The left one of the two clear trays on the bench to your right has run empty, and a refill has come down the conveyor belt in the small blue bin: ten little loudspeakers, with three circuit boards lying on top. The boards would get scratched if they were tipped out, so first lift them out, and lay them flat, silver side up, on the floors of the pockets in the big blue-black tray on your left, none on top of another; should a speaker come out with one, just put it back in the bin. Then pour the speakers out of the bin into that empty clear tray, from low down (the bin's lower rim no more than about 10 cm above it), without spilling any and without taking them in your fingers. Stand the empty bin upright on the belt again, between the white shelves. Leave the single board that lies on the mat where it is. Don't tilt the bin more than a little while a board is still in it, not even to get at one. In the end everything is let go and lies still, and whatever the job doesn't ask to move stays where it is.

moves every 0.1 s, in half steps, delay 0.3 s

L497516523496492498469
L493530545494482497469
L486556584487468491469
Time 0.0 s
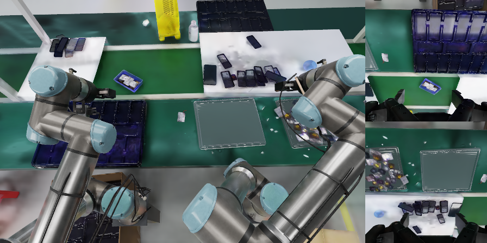C562 R600663376498587549400500497088 L420665370501588547400501500088

L479576613483456490490
L475594644478444486475
L471610663474436485490
L468618677472430483500
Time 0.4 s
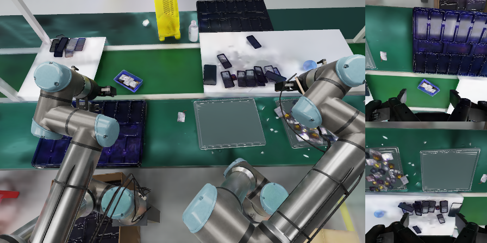C562 R600663376498587549400500497088 L419668375499590544400503494075

L467624683472428483500
L468628687470426481500
L468630689470426481500
L468630689470426481500
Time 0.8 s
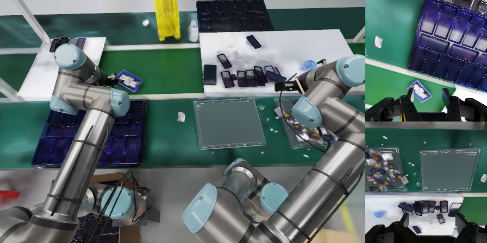C562 R600663376498587549400500497088 L416680394495594534405506469057

L468632689470426483500
L467636685470424483500
L467640683470424483500
L469646679472430485500
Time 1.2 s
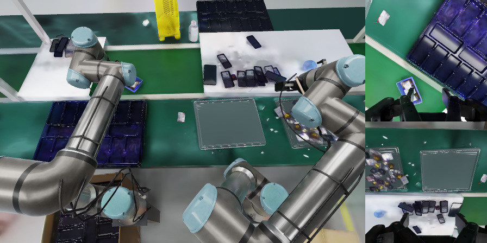C562 R600663376498587549400500497088 L412697419494598519422507437057

L470652675474436485500
L471658668483454490500
L471664663489470493500
L474664652494484497500
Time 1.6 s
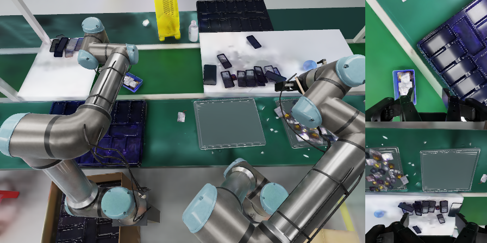C562 R600663376498587549400500497088 L409711439497600507442504419057

L474662642498492498500
L478646621
L482628603
L486592570
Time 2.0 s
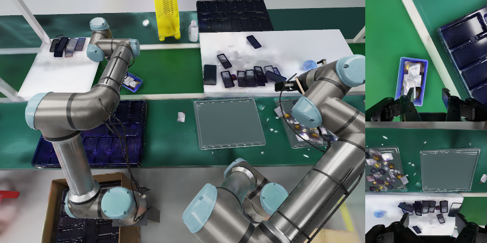C562 R600663376498587549400500497088 L406733460500600500455500410057

L491560543
L495534525
L497518512
L497508506
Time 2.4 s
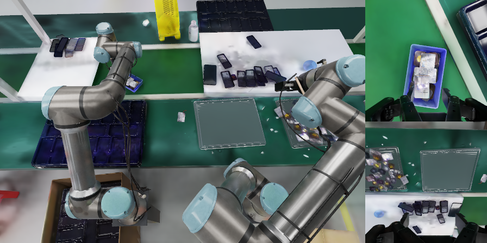C562 R600663376498587549400500497088 L404747472500600500456500410057

L498504502
hold
hold
hold
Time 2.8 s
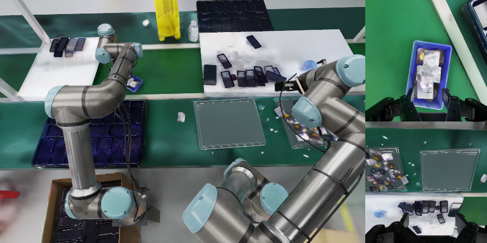C562 R600663376498587549400500497088 L404749473500600500456500410057

hold
L496516504496500498500
L493534509492498497500
L489548513490496497500
L489556513487496495500
L491554511490496497500
L493550507494498499500
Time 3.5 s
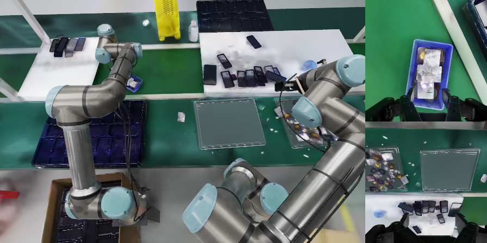C562 R600663376498587549400500497088 L403750474500600499456499410057

L496546502
L498544500
L500538500
L500536498
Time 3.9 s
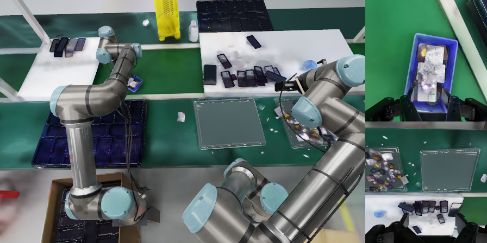C562 R600663376498587549400500497088 L402757475502600495458496409057

L500528498
L500520498
L500514498498500500460
L500508496498500500460
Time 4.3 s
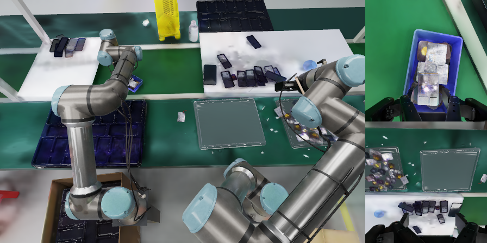C562 R600663376498587549400500497088 L402762475502600495458496409057

L500504498498500500460
hold
L500490498500500500460
L500482498500500500460
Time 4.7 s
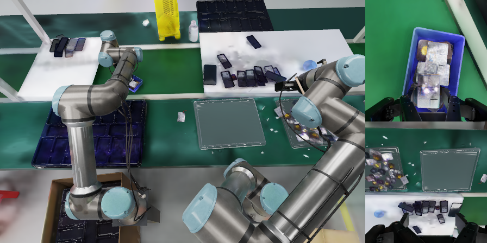C562 R600663376498587549400500497088 L402763475502600494458496409050

L500460498500500500460
L500440500500500500460
L500424502
L500416502
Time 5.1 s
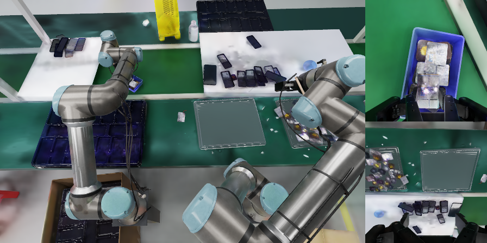C562 R600663376498587549400500497088 L402763475502600494458495410042

L500432500
L500450500
L500468500
L500482500
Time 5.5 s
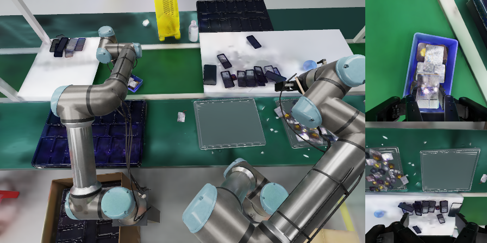C562 R600663376498587549400500497088 L402755475502600494458495410042

L500488500
L500490500
L500492502
L500496502
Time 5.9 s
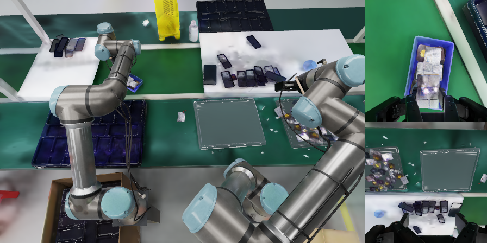C562 R600663376498587549400500497088 L402752475502600494458495410042

hold
hold
hold
hold
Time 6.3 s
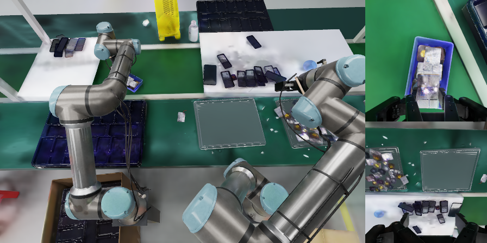C562 R600663376498587549400500497088 L402751475502600494458495410042

L503502473502510500490
L506500449502522500490
L511500406502540500490
L515500373502554500490
L520498341504570500490
L523498318504580500490
L523498302504586498490
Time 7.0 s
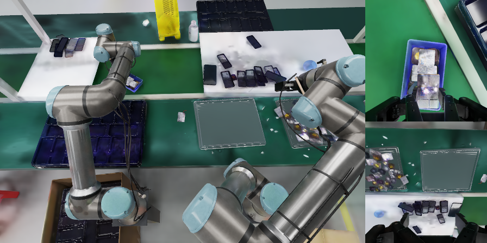C562 R600663376498587549400500497088 L402750470501600495451496413042

L524500294504590498490
L526500290504592500490
L525500288504592500490
L524500292504590500490
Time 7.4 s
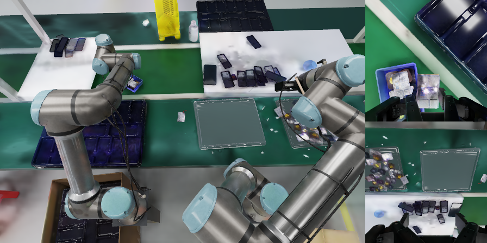C562 R600663376498587549400500497088 L405750447500600496423498436042

L525500298504588500490
L520508326504578500490
L517518355504568500490
L512538396502548500490
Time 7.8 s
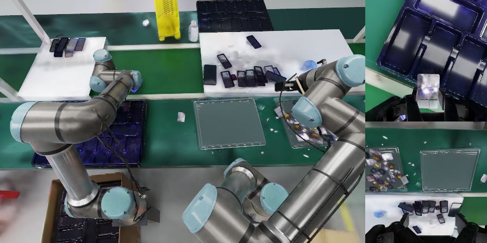C562 R600663376498587549400500497088 L407749425500600498406499465042

L509556426502530500490
L507558455500516500490
L503556473500508500490
L502546484
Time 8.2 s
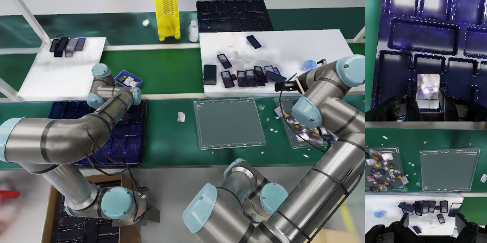C562 R600663376498587549400500497088 L409751407500600500400500493042

L501538490
L501528494
L502520496
L502514496500500500514
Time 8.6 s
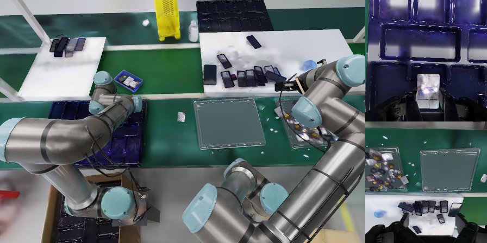C562 R600663376498587549400500497088 L410757403500600500400500498042

L502510496500500500514
L502508498500500500514
L502506498498500500514
L502504498498500500514
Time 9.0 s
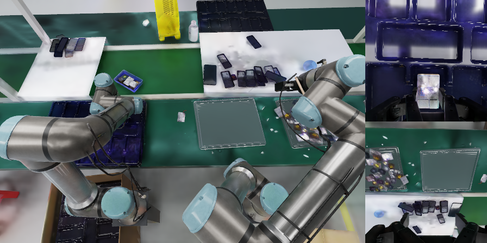C562 R600663376498587549400500497088 L410759403500600500400500498042

hold
hold
hold
hold
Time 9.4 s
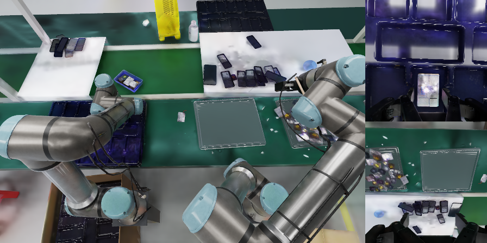C562 R600663376498587549400500497088 L410760402500600500400500498056

hold
hold
L500478502
L500458502
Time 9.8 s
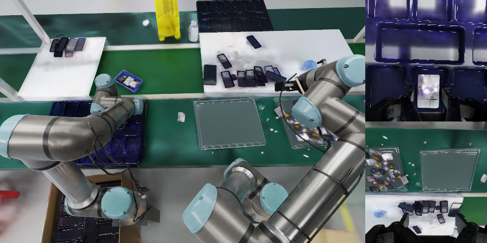C562 R600663376498587549400500497088 L410760402500600499400500498056

L500434518502494500500
L502418532502486500500
L507432574502466500500
L511454609500448500500
L512476640500434500500
L517496659500426500500
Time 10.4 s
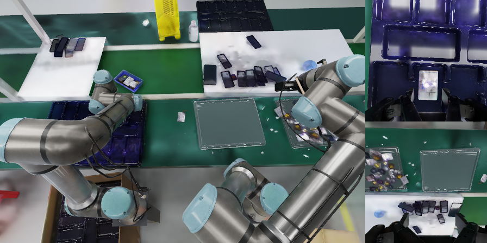C562 R600663376498587549400500497088 L410754404500600500400500496056

L518506671500420500500
L517512679500418500500
L517514681500416500500
L517516683500414500500
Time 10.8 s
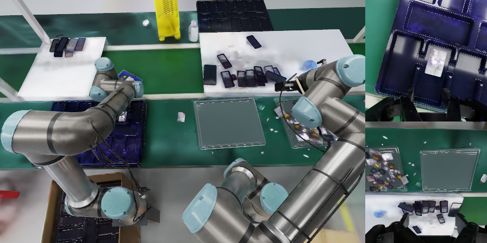C562 R600663376498587549400500497088 L411749419500600500404500471056

L516514673500418500500
L517514665500422500500
L515514641500434500500
L512512621500442500500
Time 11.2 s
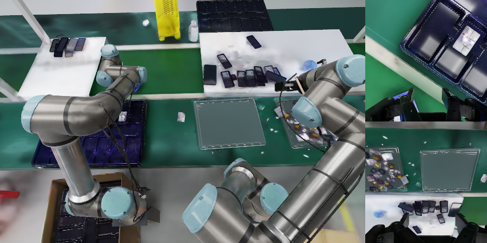C562 R600663376498587549400500497088 L414751444500600500423500437056

L508510586500460500500
L506506554500474500500
L503504530500486500500
L502504514500494500500
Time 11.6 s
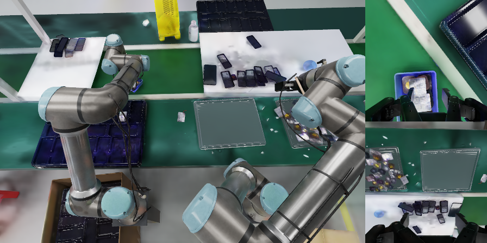C562 R600663376498587549400500497088 L415752459500600500441500420056

L501504506
hold
hold
hold
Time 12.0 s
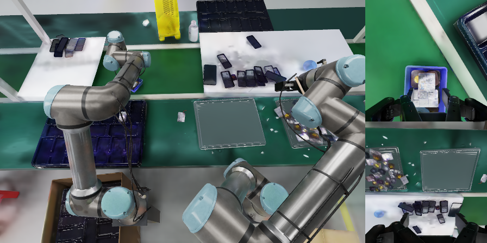C562 R600663376498587549400500497088 L416752464500600500447500415056

hold
hold
hold
L502518500495498505500
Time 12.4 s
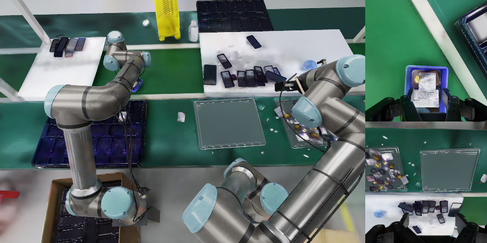C562 R600663376498587549400500497088 L416753464500600500448500415056

L506536499489498511500
L506546499487498512500
L504552500489498511500
L502550498493498507500
L500548498
L500540498
L498534498
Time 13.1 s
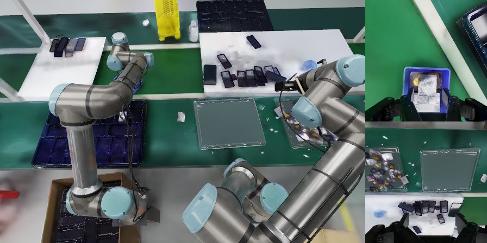C562 R600663376498587549400500497088 L416758464495600496448494415056

L500526498
L500518498
L500512498500500500460
L500506498500500500460
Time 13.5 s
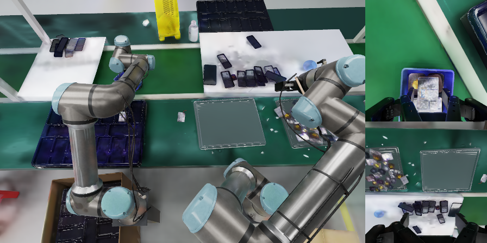C562 R600663376498587549400500497088 L416762464494600494449492414056

L500502498500500500460
hold
L500490500500500500460
L500482500500500500460
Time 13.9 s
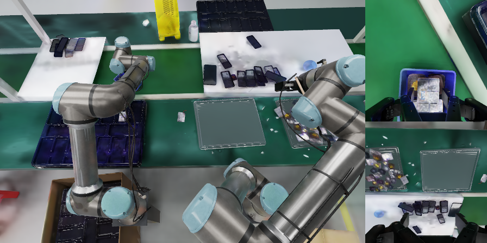C562 R600663376498587549400500497088 L416764464494600494449492414053

L500460500500500500460
L500440500500500500460
L500424502
L500416502
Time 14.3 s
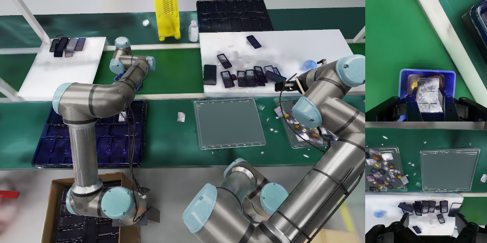C562 R600663376498587549400500497088 L416764464494600494449492414042

L500432502
L500450502
L500468502
L500480502
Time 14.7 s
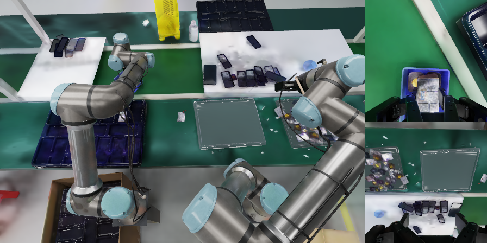C562 R600663376498587549400500497088 L416757464494600494449492414042

L500488502
L500496502
hold
L500504500
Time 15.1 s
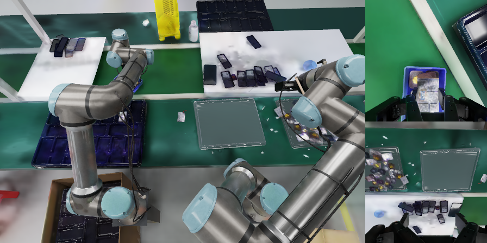C562 R600663376498587549400500497088 L416752464494600494449492414042

L500506500
L500506500
L500506500
L500506498
L500506498
L500504498
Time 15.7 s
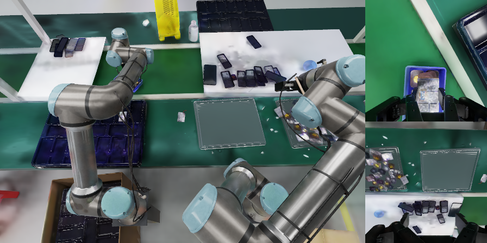C562 R600663376498587549400500497088 L416751464494600495449493414042

hold
hold
hold
hold
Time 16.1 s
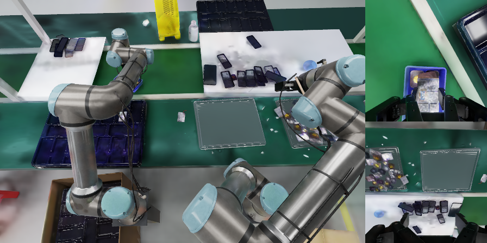C562 R600663376498587549400500497088 L416751464494600495449492414042

hold
L489498479500510500490
L481496458500520498490
L465494422500536498490
L451490395500550496490
L440490364499562494490
L431488343499572494490
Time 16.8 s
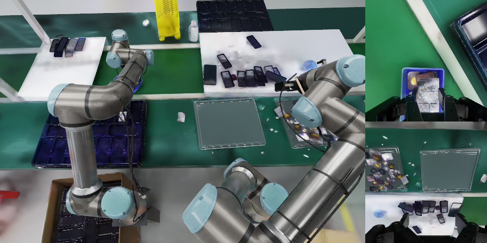C562 R600663376498587549400500497088 L415752461494600494444492417042

L426488330499578492490
L422488320499582492490
L420488316499584492490
L420490314499586492490
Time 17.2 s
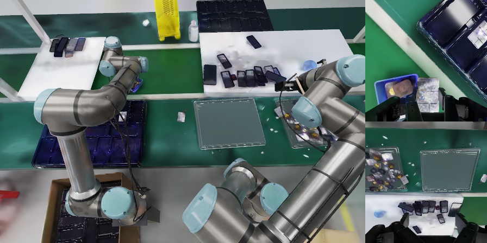C562 R600663376498587549400500497088 L409751447495600494427492432042

L423490322499584494490
L426492330499580494490
L439502358499568494490
L450512383500558496490
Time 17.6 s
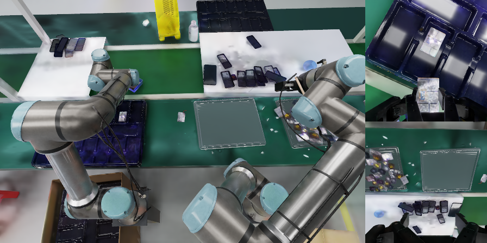C562 R600663376498587549400500497088 L400750425496600495408495461042

L464532418500540496490
L475548444500524498490
L484552466500512500490
L492550481
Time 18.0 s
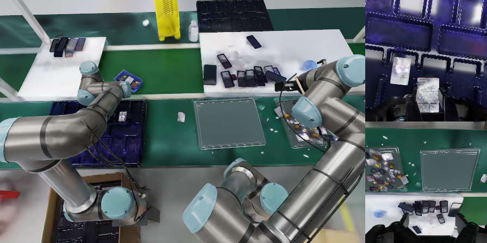C562 R600663376498587549400500497088 L392751407497600495401497490042

L495544491
L495534495
L498522498
L498514498
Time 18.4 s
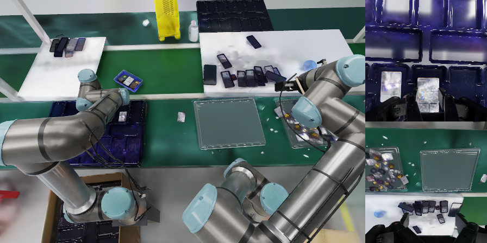C562 R600663376498587549400500497088 L390756402497600495400497498042

L498508500500500500515
L498504500500500500515
L498502500500500500515
L498502500502500500515
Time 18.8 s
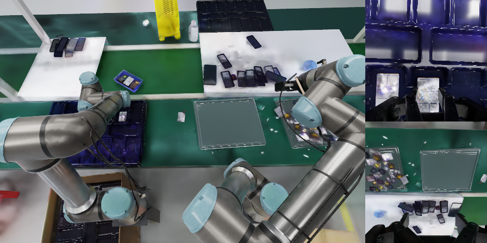C562 R600663376498587549400500497088 L390759402497600495400497498042

L498500500502500500515
hold
hold
hold
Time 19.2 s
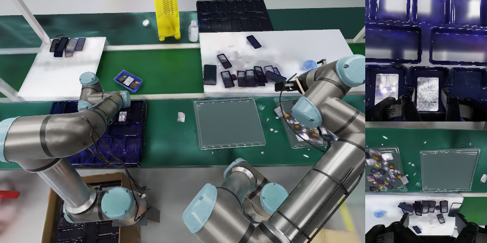C562 R600663376498587549400500497088 L390760402497600495400497498055

hold
hold
L500478500
L500458500
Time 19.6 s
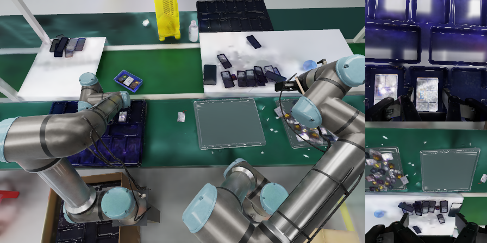C562 R600663376498587549400500497088 L390760402497600496400497498057

L506434519500504500500
L511414541500508498500
L526432586500520498500
L539454626502530498500
L549478659502538498500
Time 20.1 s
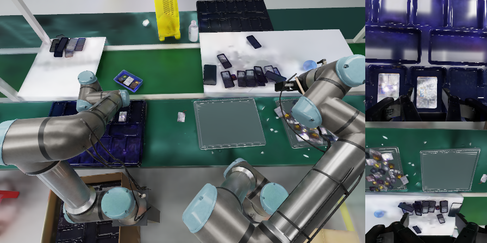C562 R600663376498587549400500497088 L390755402497600496400497498057

L555498679502542498500
L559508690502544498500
L561512696502544498500
L562516698502544498500
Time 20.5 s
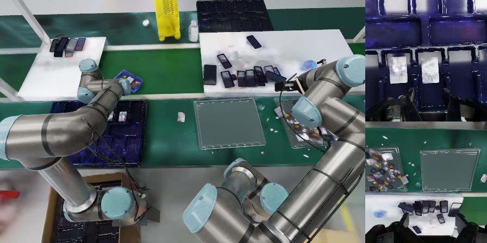C562 R600663376498587549400500497088 L394749418498600497401498511057

L562516698502546498500
L560516688502544496500
L557516679502542496500
L550514653502536498500
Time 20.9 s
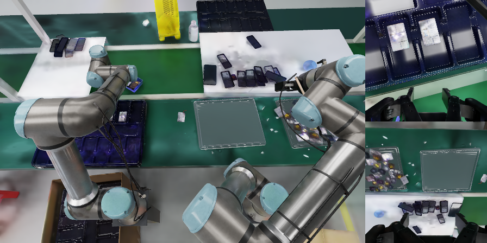C562 R600663376498587549400500497088 L400750438498600498404499527057

L544514632502530498500
L531512591502520498500
L521508558500514500500
L512506531500508500500
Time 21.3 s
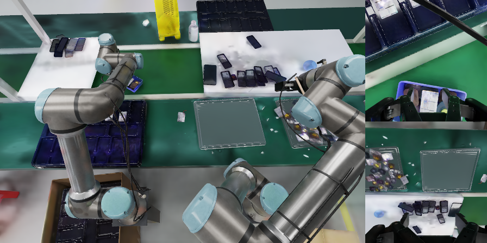C562 R600663376498587549400500497088 L406751460499600499410500543057

L508506515
L505504507
L502504504
L502504502
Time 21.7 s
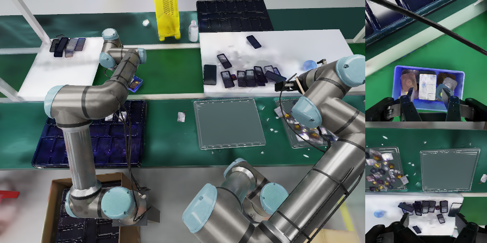C562 R600663376498587549400500497088 L409752468500600500413500549057

hold
hold
hold
hold
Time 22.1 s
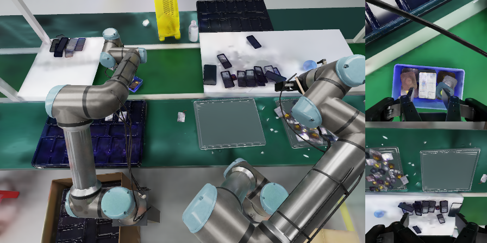C562 R600663376498587549400500497088 L409752469500600500413500550057

hold
L497510494501500506495
L495522491504500514495
L494530487504502518495
L494532487507502521490
L495532489506502517500
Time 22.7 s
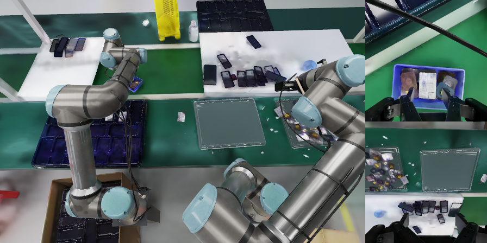C562 R600663376498587549400500497088 L409753469499600500413499550057

L495534493503502512500
L495536495503500506500
L494536499502500504504
L496536498500500502505
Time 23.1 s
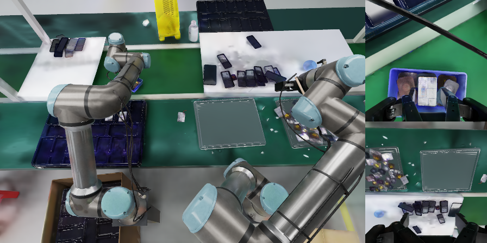C562 R600663376498587549400500497088 L409757467491600502414492550051

L496534498500500500505
L498526500500500500505
L498518500
L498512500500500500460
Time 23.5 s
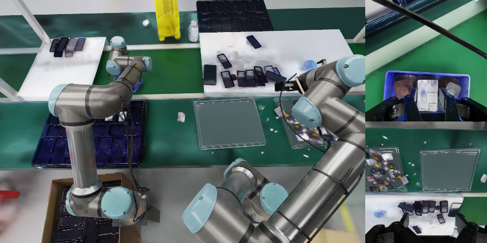C562 R600663376498587549400500497088 L408761467489599503414489550048

L498506500500500500460
L498504500500500500460
L498502498500500500460
L498490498500500500460
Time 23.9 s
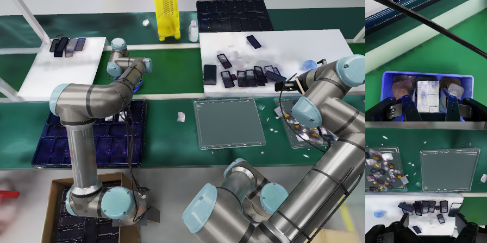C562 R600663376498587549400500497088 L408764467489599503414489550052

L498480498500500500460
L500460500500500500460
L500438500500500500460
L500422502
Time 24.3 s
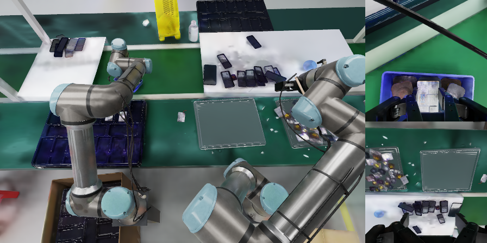C562 R600663376498587549400500497088 L408764467489599503414489550042

L500414502
L500430502
L500448502
L500466502
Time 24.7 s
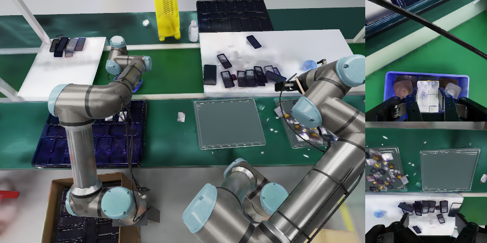C562 R600663376498587549400500497088 L408759467489599502414490551042

L500478502
L500486502
L500494502
hold
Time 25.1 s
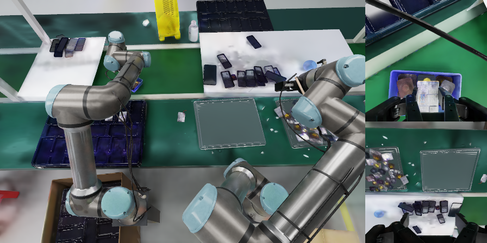C562 R600663376498587549400500497088 L408752467489599502414490551042

L500504502
L500506500
L500506500
L500506500
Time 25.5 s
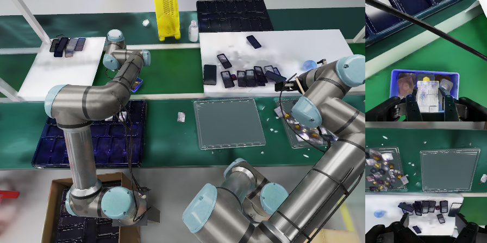C562 R600663376498587549400500497088 L408751467489599503414489551042

L500506500
L500506498
L500506498
L500504498
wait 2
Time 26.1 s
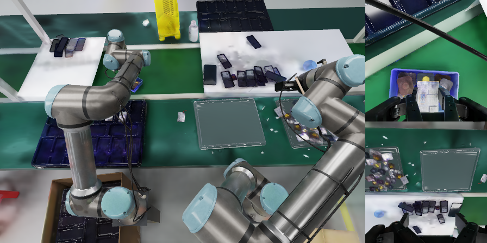C562 R600663376498587549400500497088 L408751467489599503414489550042

hold
hold
R475508509502496500460 L487498477500494498490
R450516520502492500460 L475496455500490498490
R411530535506484499460 L454494419502480496490
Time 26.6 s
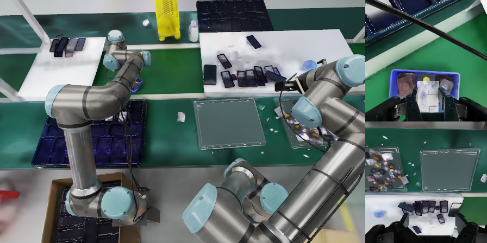C562 R600663376498587549400500497088 L408752467489599503414489551042

R381540546506478499490 L437488391501474494490
R350552558508472499460 L419488360501466494490
R327558567510468499460 L407488340501460492490
R311564571510466499468 L399488325501458492490
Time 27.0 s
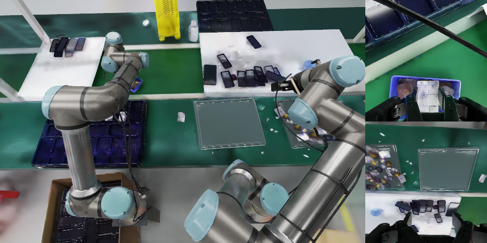C562 R593665378497586550400500493065 L404752460490600501412491546042

R301568574512464499470 L396488317501456492490
R295568574512464499475 L393488311503454492490
R293570575512464499487 L393488309503454492490
R291570575512462499500 L396488317503456492490
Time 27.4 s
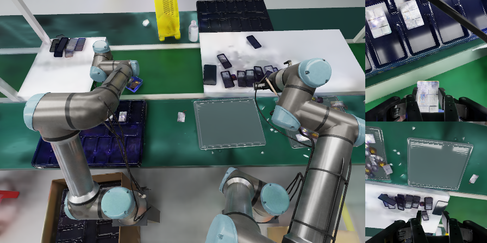C562 R576671386491585553402501482037 L394751444493600500406493533042

R291570575512462499500 L399490323501458492490
R289570575512462499500 L414500347501462492490
R289570575512462499500 L426512370501466494490
R291570575512464499500 L449532407502476496490
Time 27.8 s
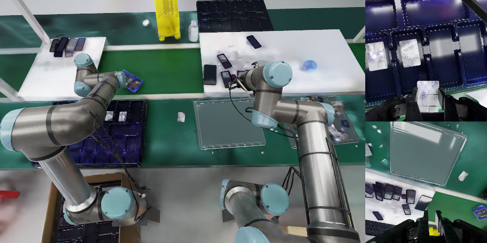C562 R551679395483582555406503467018 L381750421496600500401496515042

R291568575512464499500 L464548436502484496490
R293568575512464499500 L479552462502492498490
R293568575512464499500 L488550481
R293568575512462499500 L495544491
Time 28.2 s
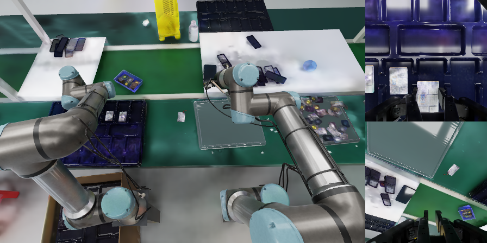C562 R524688406474579555413506451018 L372752404499600499400499500042

R294568577512462499500 L498534496
R294568577512462499500 L498522498
R294570577512462499500 L500514500
R294572577512462499500 L500508500500500500515
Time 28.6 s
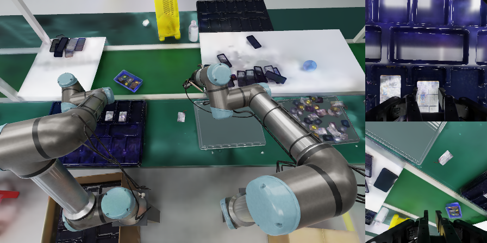C562 R502695414467577555420509440018 L370758401500600500400500498042

R296574576512462499500 L500504502500500500515
R297580576512462497500 L500502502500500500515
R299588576512462497500 L500500502500500500515
R306598577510470499500 L500500502500500500515
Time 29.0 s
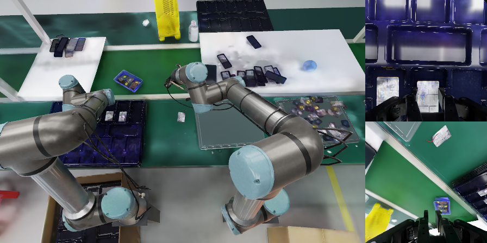C562 R475704424458574552432513428018 L370760401500600500400500498042

R312606578508478499500
R318616578506486499500
R324624577504492500500
R332634578
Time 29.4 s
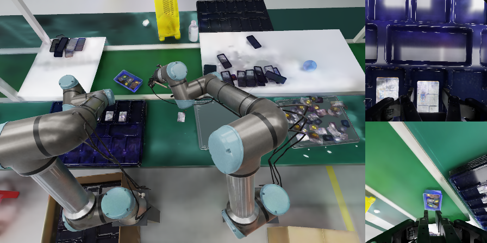C562 R454713433453573549442517420018 L370760401500600500400500498057

R336640578
R346640575
R355638571
R376622561
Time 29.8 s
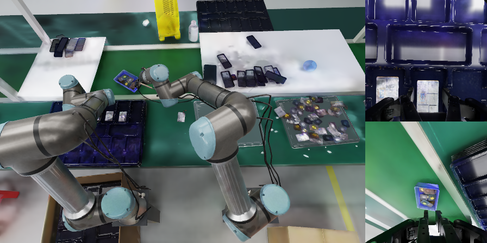C562 R433728442451572549446518418018 L370760401500600500400500498057

R393606553
R426576535
R452550522
R473528511
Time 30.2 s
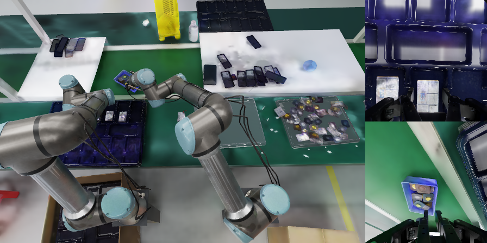C562 R415743451450572549446518418018 L370760401500600500400500498057

R487516506
R494508503
R498504500
hold
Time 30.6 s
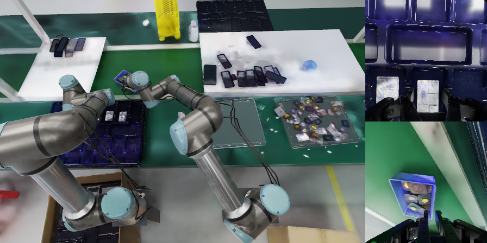C562 R408750454450572549446518418018 L370760401500600500400500498057

hold
hold
hold
R492518503 L500476500
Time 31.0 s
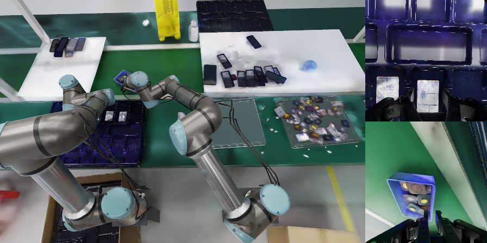C562 R407751455450572549446518418018 L370760401500600500400500498057

R485536506 L500454498
R477546513 L493424493
R472552515 L487398489
R472546519 L475392477
R474540519 L464390468
R478534519 L457396459
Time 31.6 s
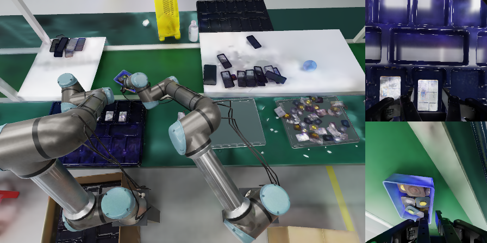C562 R406755455450572548446518418018 L370756401500600499400500498057

R482528516 L452404455
R487520512 L464428464
R491514509 L475450475
R495508507500500500482 L484470486
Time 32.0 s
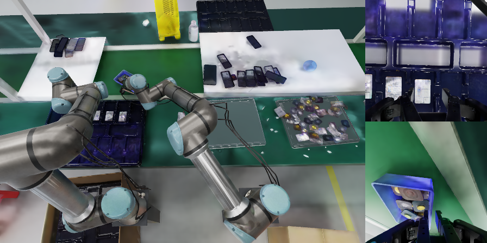C562 R403760457450572549446518418018 L367743397500600499400500498057

R499504506500500500482 L491484493
R500502504500500500482 L494490499
L496494500
R500488502500500500490
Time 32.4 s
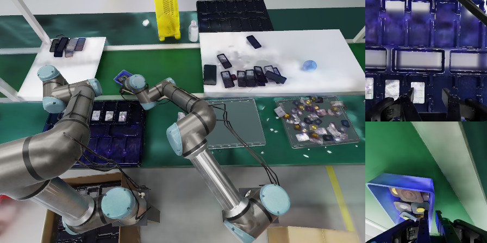C562 R402761459450572549446518418018 L363737394500600499400500498057

R500474502
R500446502
R500416502
R514396496
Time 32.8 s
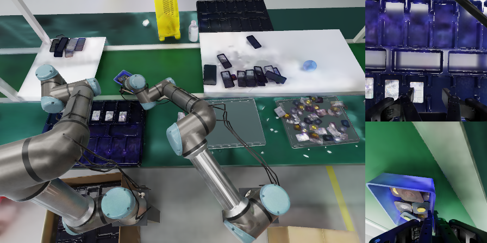C562 R402761459450572549446518418004 L363736393500600500400500498057

R527388491
R554402480
R575420469
R565444474
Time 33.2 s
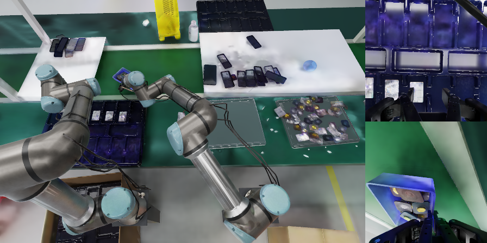C562 R403752458451572548446518418004 L362735394500600500400500498057

R548462480
R529478489
R513486494
R506492499
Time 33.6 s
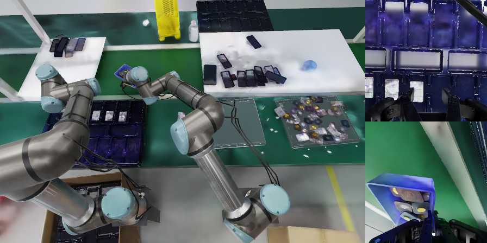C562 R409744456451572548446518418004 L363736394500600500400500498057

R500496502
R496500504
R495502505
R494502503
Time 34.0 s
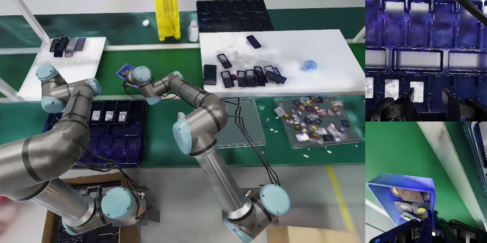C562 R413742454450572549446518418004 L363736394500600500400500498057

R494504503
R496510500
R498508498
R500506498
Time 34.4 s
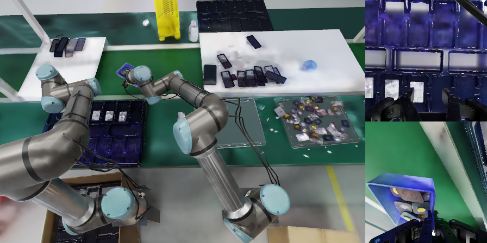C562 R412741455450572549446519418004 L363736394500600500400500498057

hold
hold
hold
hold
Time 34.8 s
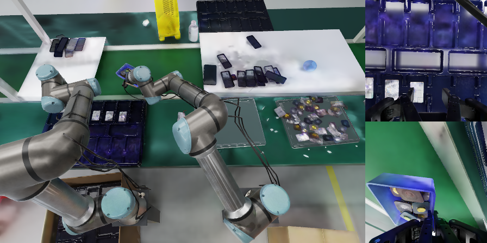C562 R412742455450572549446518418004 L363736394500600500400500498057

R516490482
R530478466
R561464438500506500496
R591458415500510502496
R628460390500518500496
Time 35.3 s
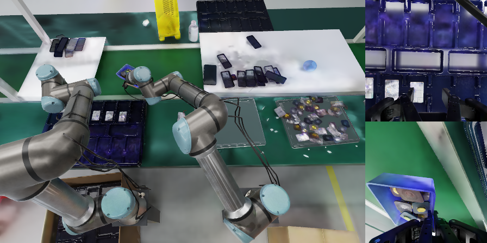C562 R413743453451572548446518418004 L363736394500600500400500498057

R658464373500524502496
R685474359502530500496
R704482353502532500496
R716492352502534500496
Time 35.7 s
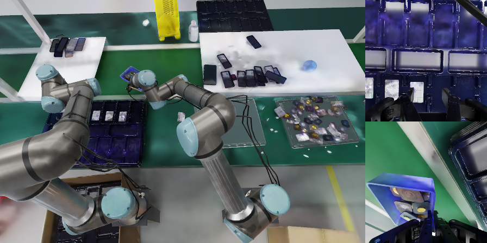C562 R422739445452572550443518420004 L363736394500600500400500498057

R722498353500534500496
R727506355500534502496
R729512356500534502496
R731518360500532502496
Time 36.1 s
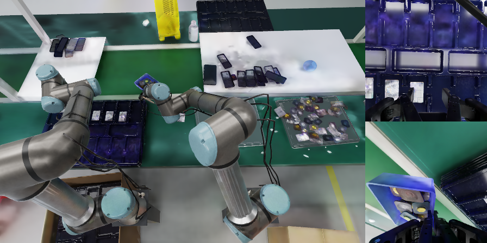C562 R445737428459572556433518428004 L363736394500600500400500498057

R733522362502530500496
R734524366500528500496
R734526368500524498496
R734526370493522495496
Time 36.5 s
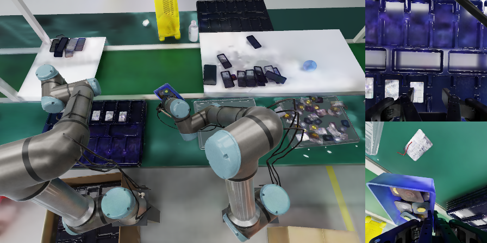C562 R473739410467572561424518438004 L363736394500600500400500498057

R733524372489518493496
R735520372480514488496
R737518374472512483496
R739516373461508476496
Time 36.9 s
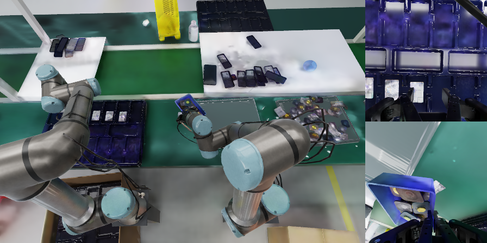C562 R505742393476574563417518447004 L363736394500600500400500498057

R739512373452504471496
R733510378440502467496
R726506383431500464496
R696500400427500460496
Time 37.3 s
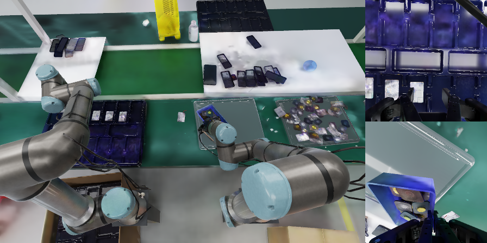C562 R531744380483581556416518449004 L363736394500600500400500498057

R668490418425500459496
R613478450427500460496
R566470478429500460496
R529468503431500462496
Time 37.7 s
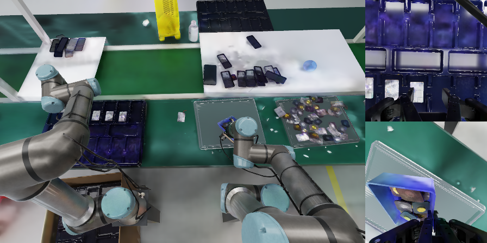C562 R558745367498595532418517445004 L363736394500600500400500498057

R504470518433498462496
R493476527437498463496
R487480530441498465496
R485484530444498468496
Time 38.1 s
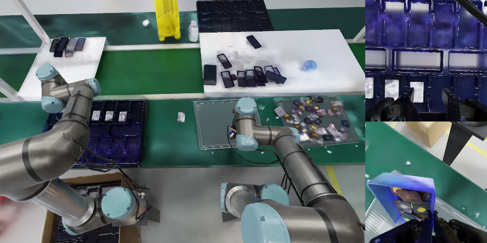C562 R568743362513599502421512440004 L363736394500600500400500498057

R483484530446500468496
R483484530448500470496
R484484532448500470496
R484486532450500470496
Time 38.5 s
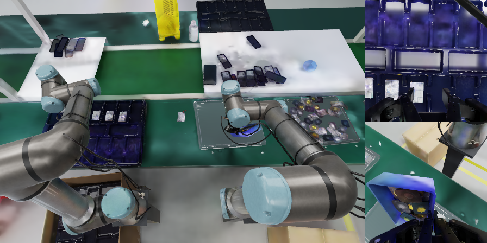C562 R567741365528593478423508437004 L363736394500600500400500498057

R484486532450500470496
R483484530450500470496
R483482530450500472496
R485478528448500472496
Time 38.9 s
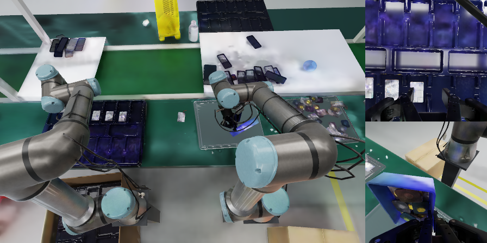C562 R565739368539582458423504436004 L363736394500600500400500498057

R485476528448498472496
R485474528448498472496
R487474528450498472496
R487478526448500470496
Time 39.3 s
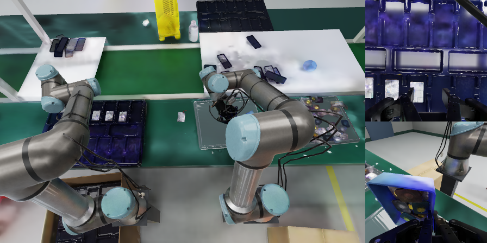C562 R563737372549564441423499436004 L363736394500600500400500498057

R487482526448500470496
R487488524450500472496
R488494521453500473496
R492498515465500480496
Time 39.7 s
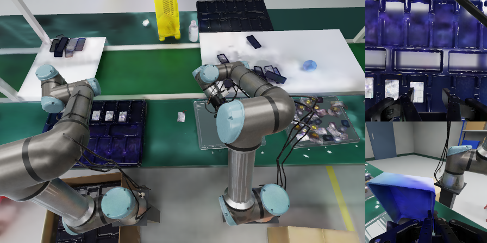C562 R561734375556543429423494436004 L363736394500600500400500498057

R495500511478500486496
R497500506487500491496
R498500504494500497496
hold
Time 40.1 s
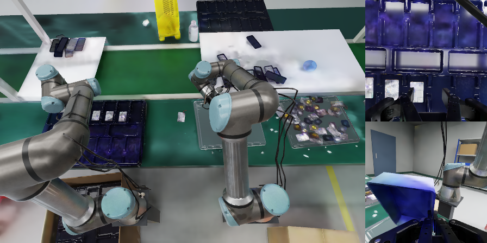C562 R560733377559526423422491438004 L363736394500600500400500498057

hold
hold
hold
hold
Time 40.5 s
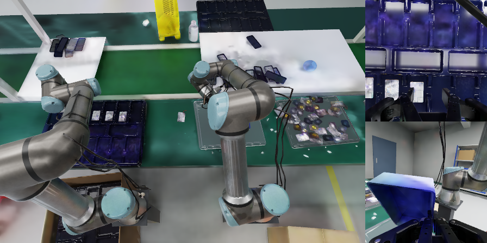C562 R560733377559521422422490438004 L363736394500600500400500498057

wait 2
R505488491515500508496
R508476483528500515496
R513462470550500528496
R514450464567500536496
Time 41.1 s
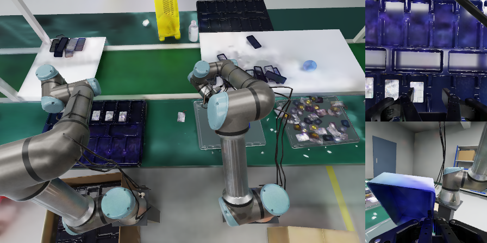C562 R560733378559521422422490438004 L363736394500600500400500498057

R509446461586500548496
R504446463601500557496
R487456475612500563496
R473464489619500567496
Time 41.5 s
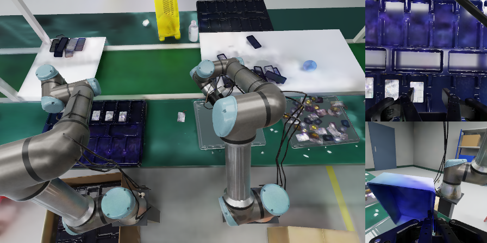C562 R561729374555544429423494436004 L363736394500600500400500498057

R449480514621500568496
R430492536621498568496
R403506568621498566496
R380516595621498566496
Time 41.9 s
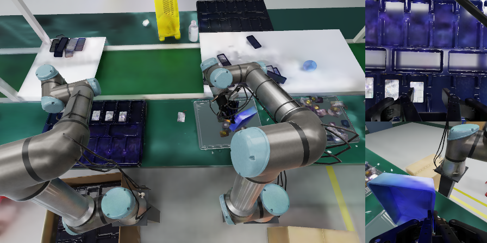C562 R560724371537584460423504436004 L363736394500600500400500498057

R361522621614500563496
R349526639606500560496
R342526649593500554496
R341526656582500547496
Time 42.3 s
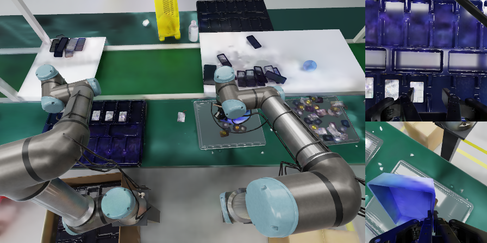C562 R548726381511599507421513441004 L363736394500600500400500498057

R341528658571498540496
R344528659563500535496
R346528661552500530496
R346524665543500527496
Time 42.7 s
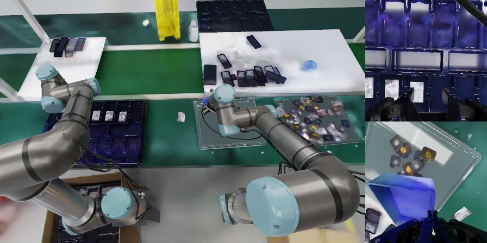C562 R531729397492591541418517446004 L363736394500600500400500498057

R347520669530500519496
R349516671520500514496
R349518671511500507496
R351520673507500505496
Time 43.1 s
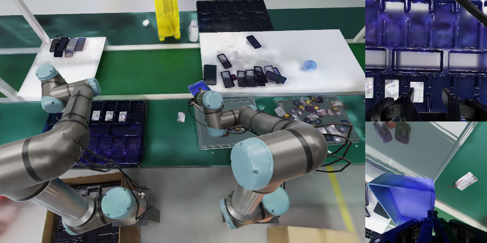C562 R513732417481577561415519450004 L363736394500600500400500498057

R353528670
R357538670
R362558665
R368578662
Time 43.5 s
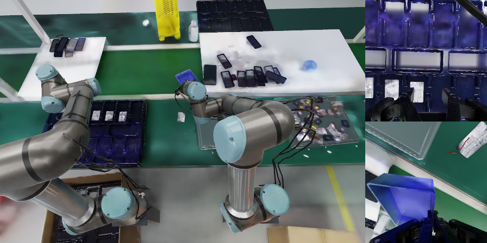C562 R495734438478572565415518451004 L363736394500600500400500498057

R389600636
R408618611
R438614576
R459606549
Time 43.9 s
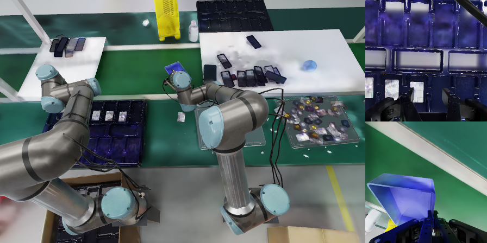C562 R476742461478572566415518451004 L363736394500600500400500498057

R477586527
R487568514
R495548507
R498536502
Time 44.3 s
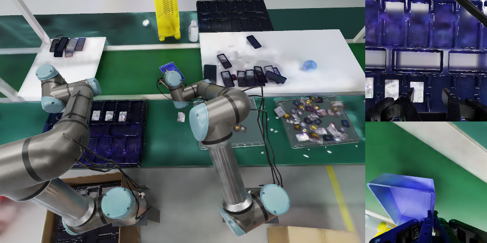C562 R469755470478572566415518451004 L363736394500600500400500498057

R500522502
R500514500
R500508500500500500522
R500504500500500500522
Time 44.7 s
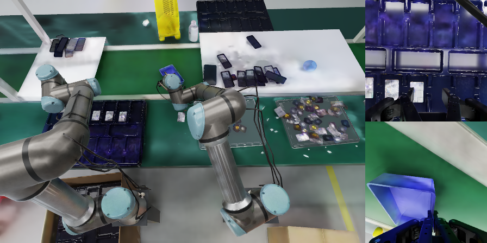C562 R468760470478572566415518451004 L363736394500600500400500498057

R500504500500500500522
R500504500500500500522
R500502500500500500515
hold
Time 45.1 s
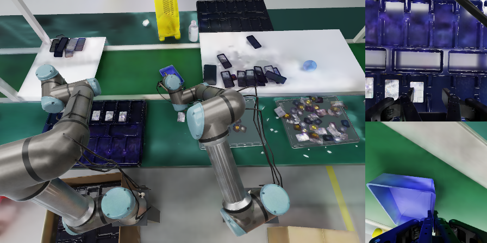C562 R468761470478572566415518451008 L363736394500600500400500498057

hold
hold
R505486487
R509472475
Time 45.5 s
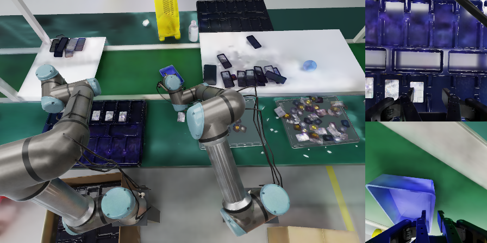C562 R468762470478572566415518451026 L363736394500600500400500498057

R515446458500500500524
R518420444500500500524
R520408443500500500524
R518402446500500500524
R513424460500500500515
R509448473
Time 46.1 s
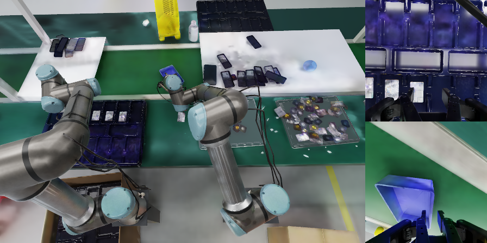C562 R470757466478572566415518451030 L363736394500600500400500498057

R504470485
R503484492
R502490496
R502494496
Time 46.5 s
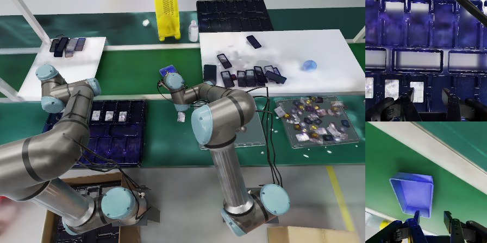C562 R471748461477572566415518451050 L363736394500600500400500498057

R502496498
hold
hold
hold
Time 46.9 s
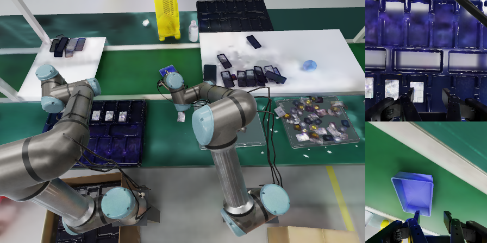C562 R471746461477572566415518451050 L363736394500600500400500498057

hold
hold
hold
hold
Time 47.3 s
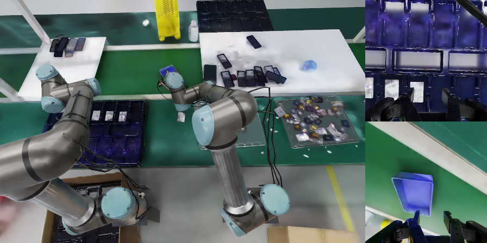C562 R472746460478572566415518451050 L363736394500600500400500498057

hold
hold
hold
hold
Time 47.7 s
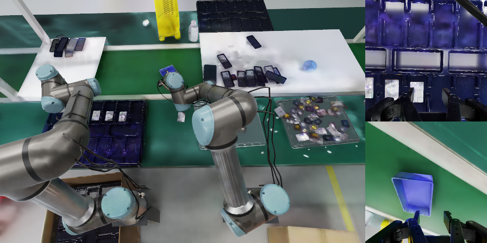C562 R472746460478572566415518451050 L363736394500600500400500498057

hold
hold
hold
hold
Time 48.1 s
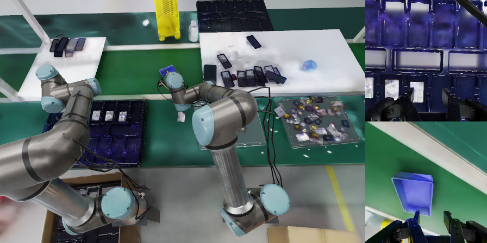C562 R472746460478572566415518451050 L363736394500600500400500498057

done
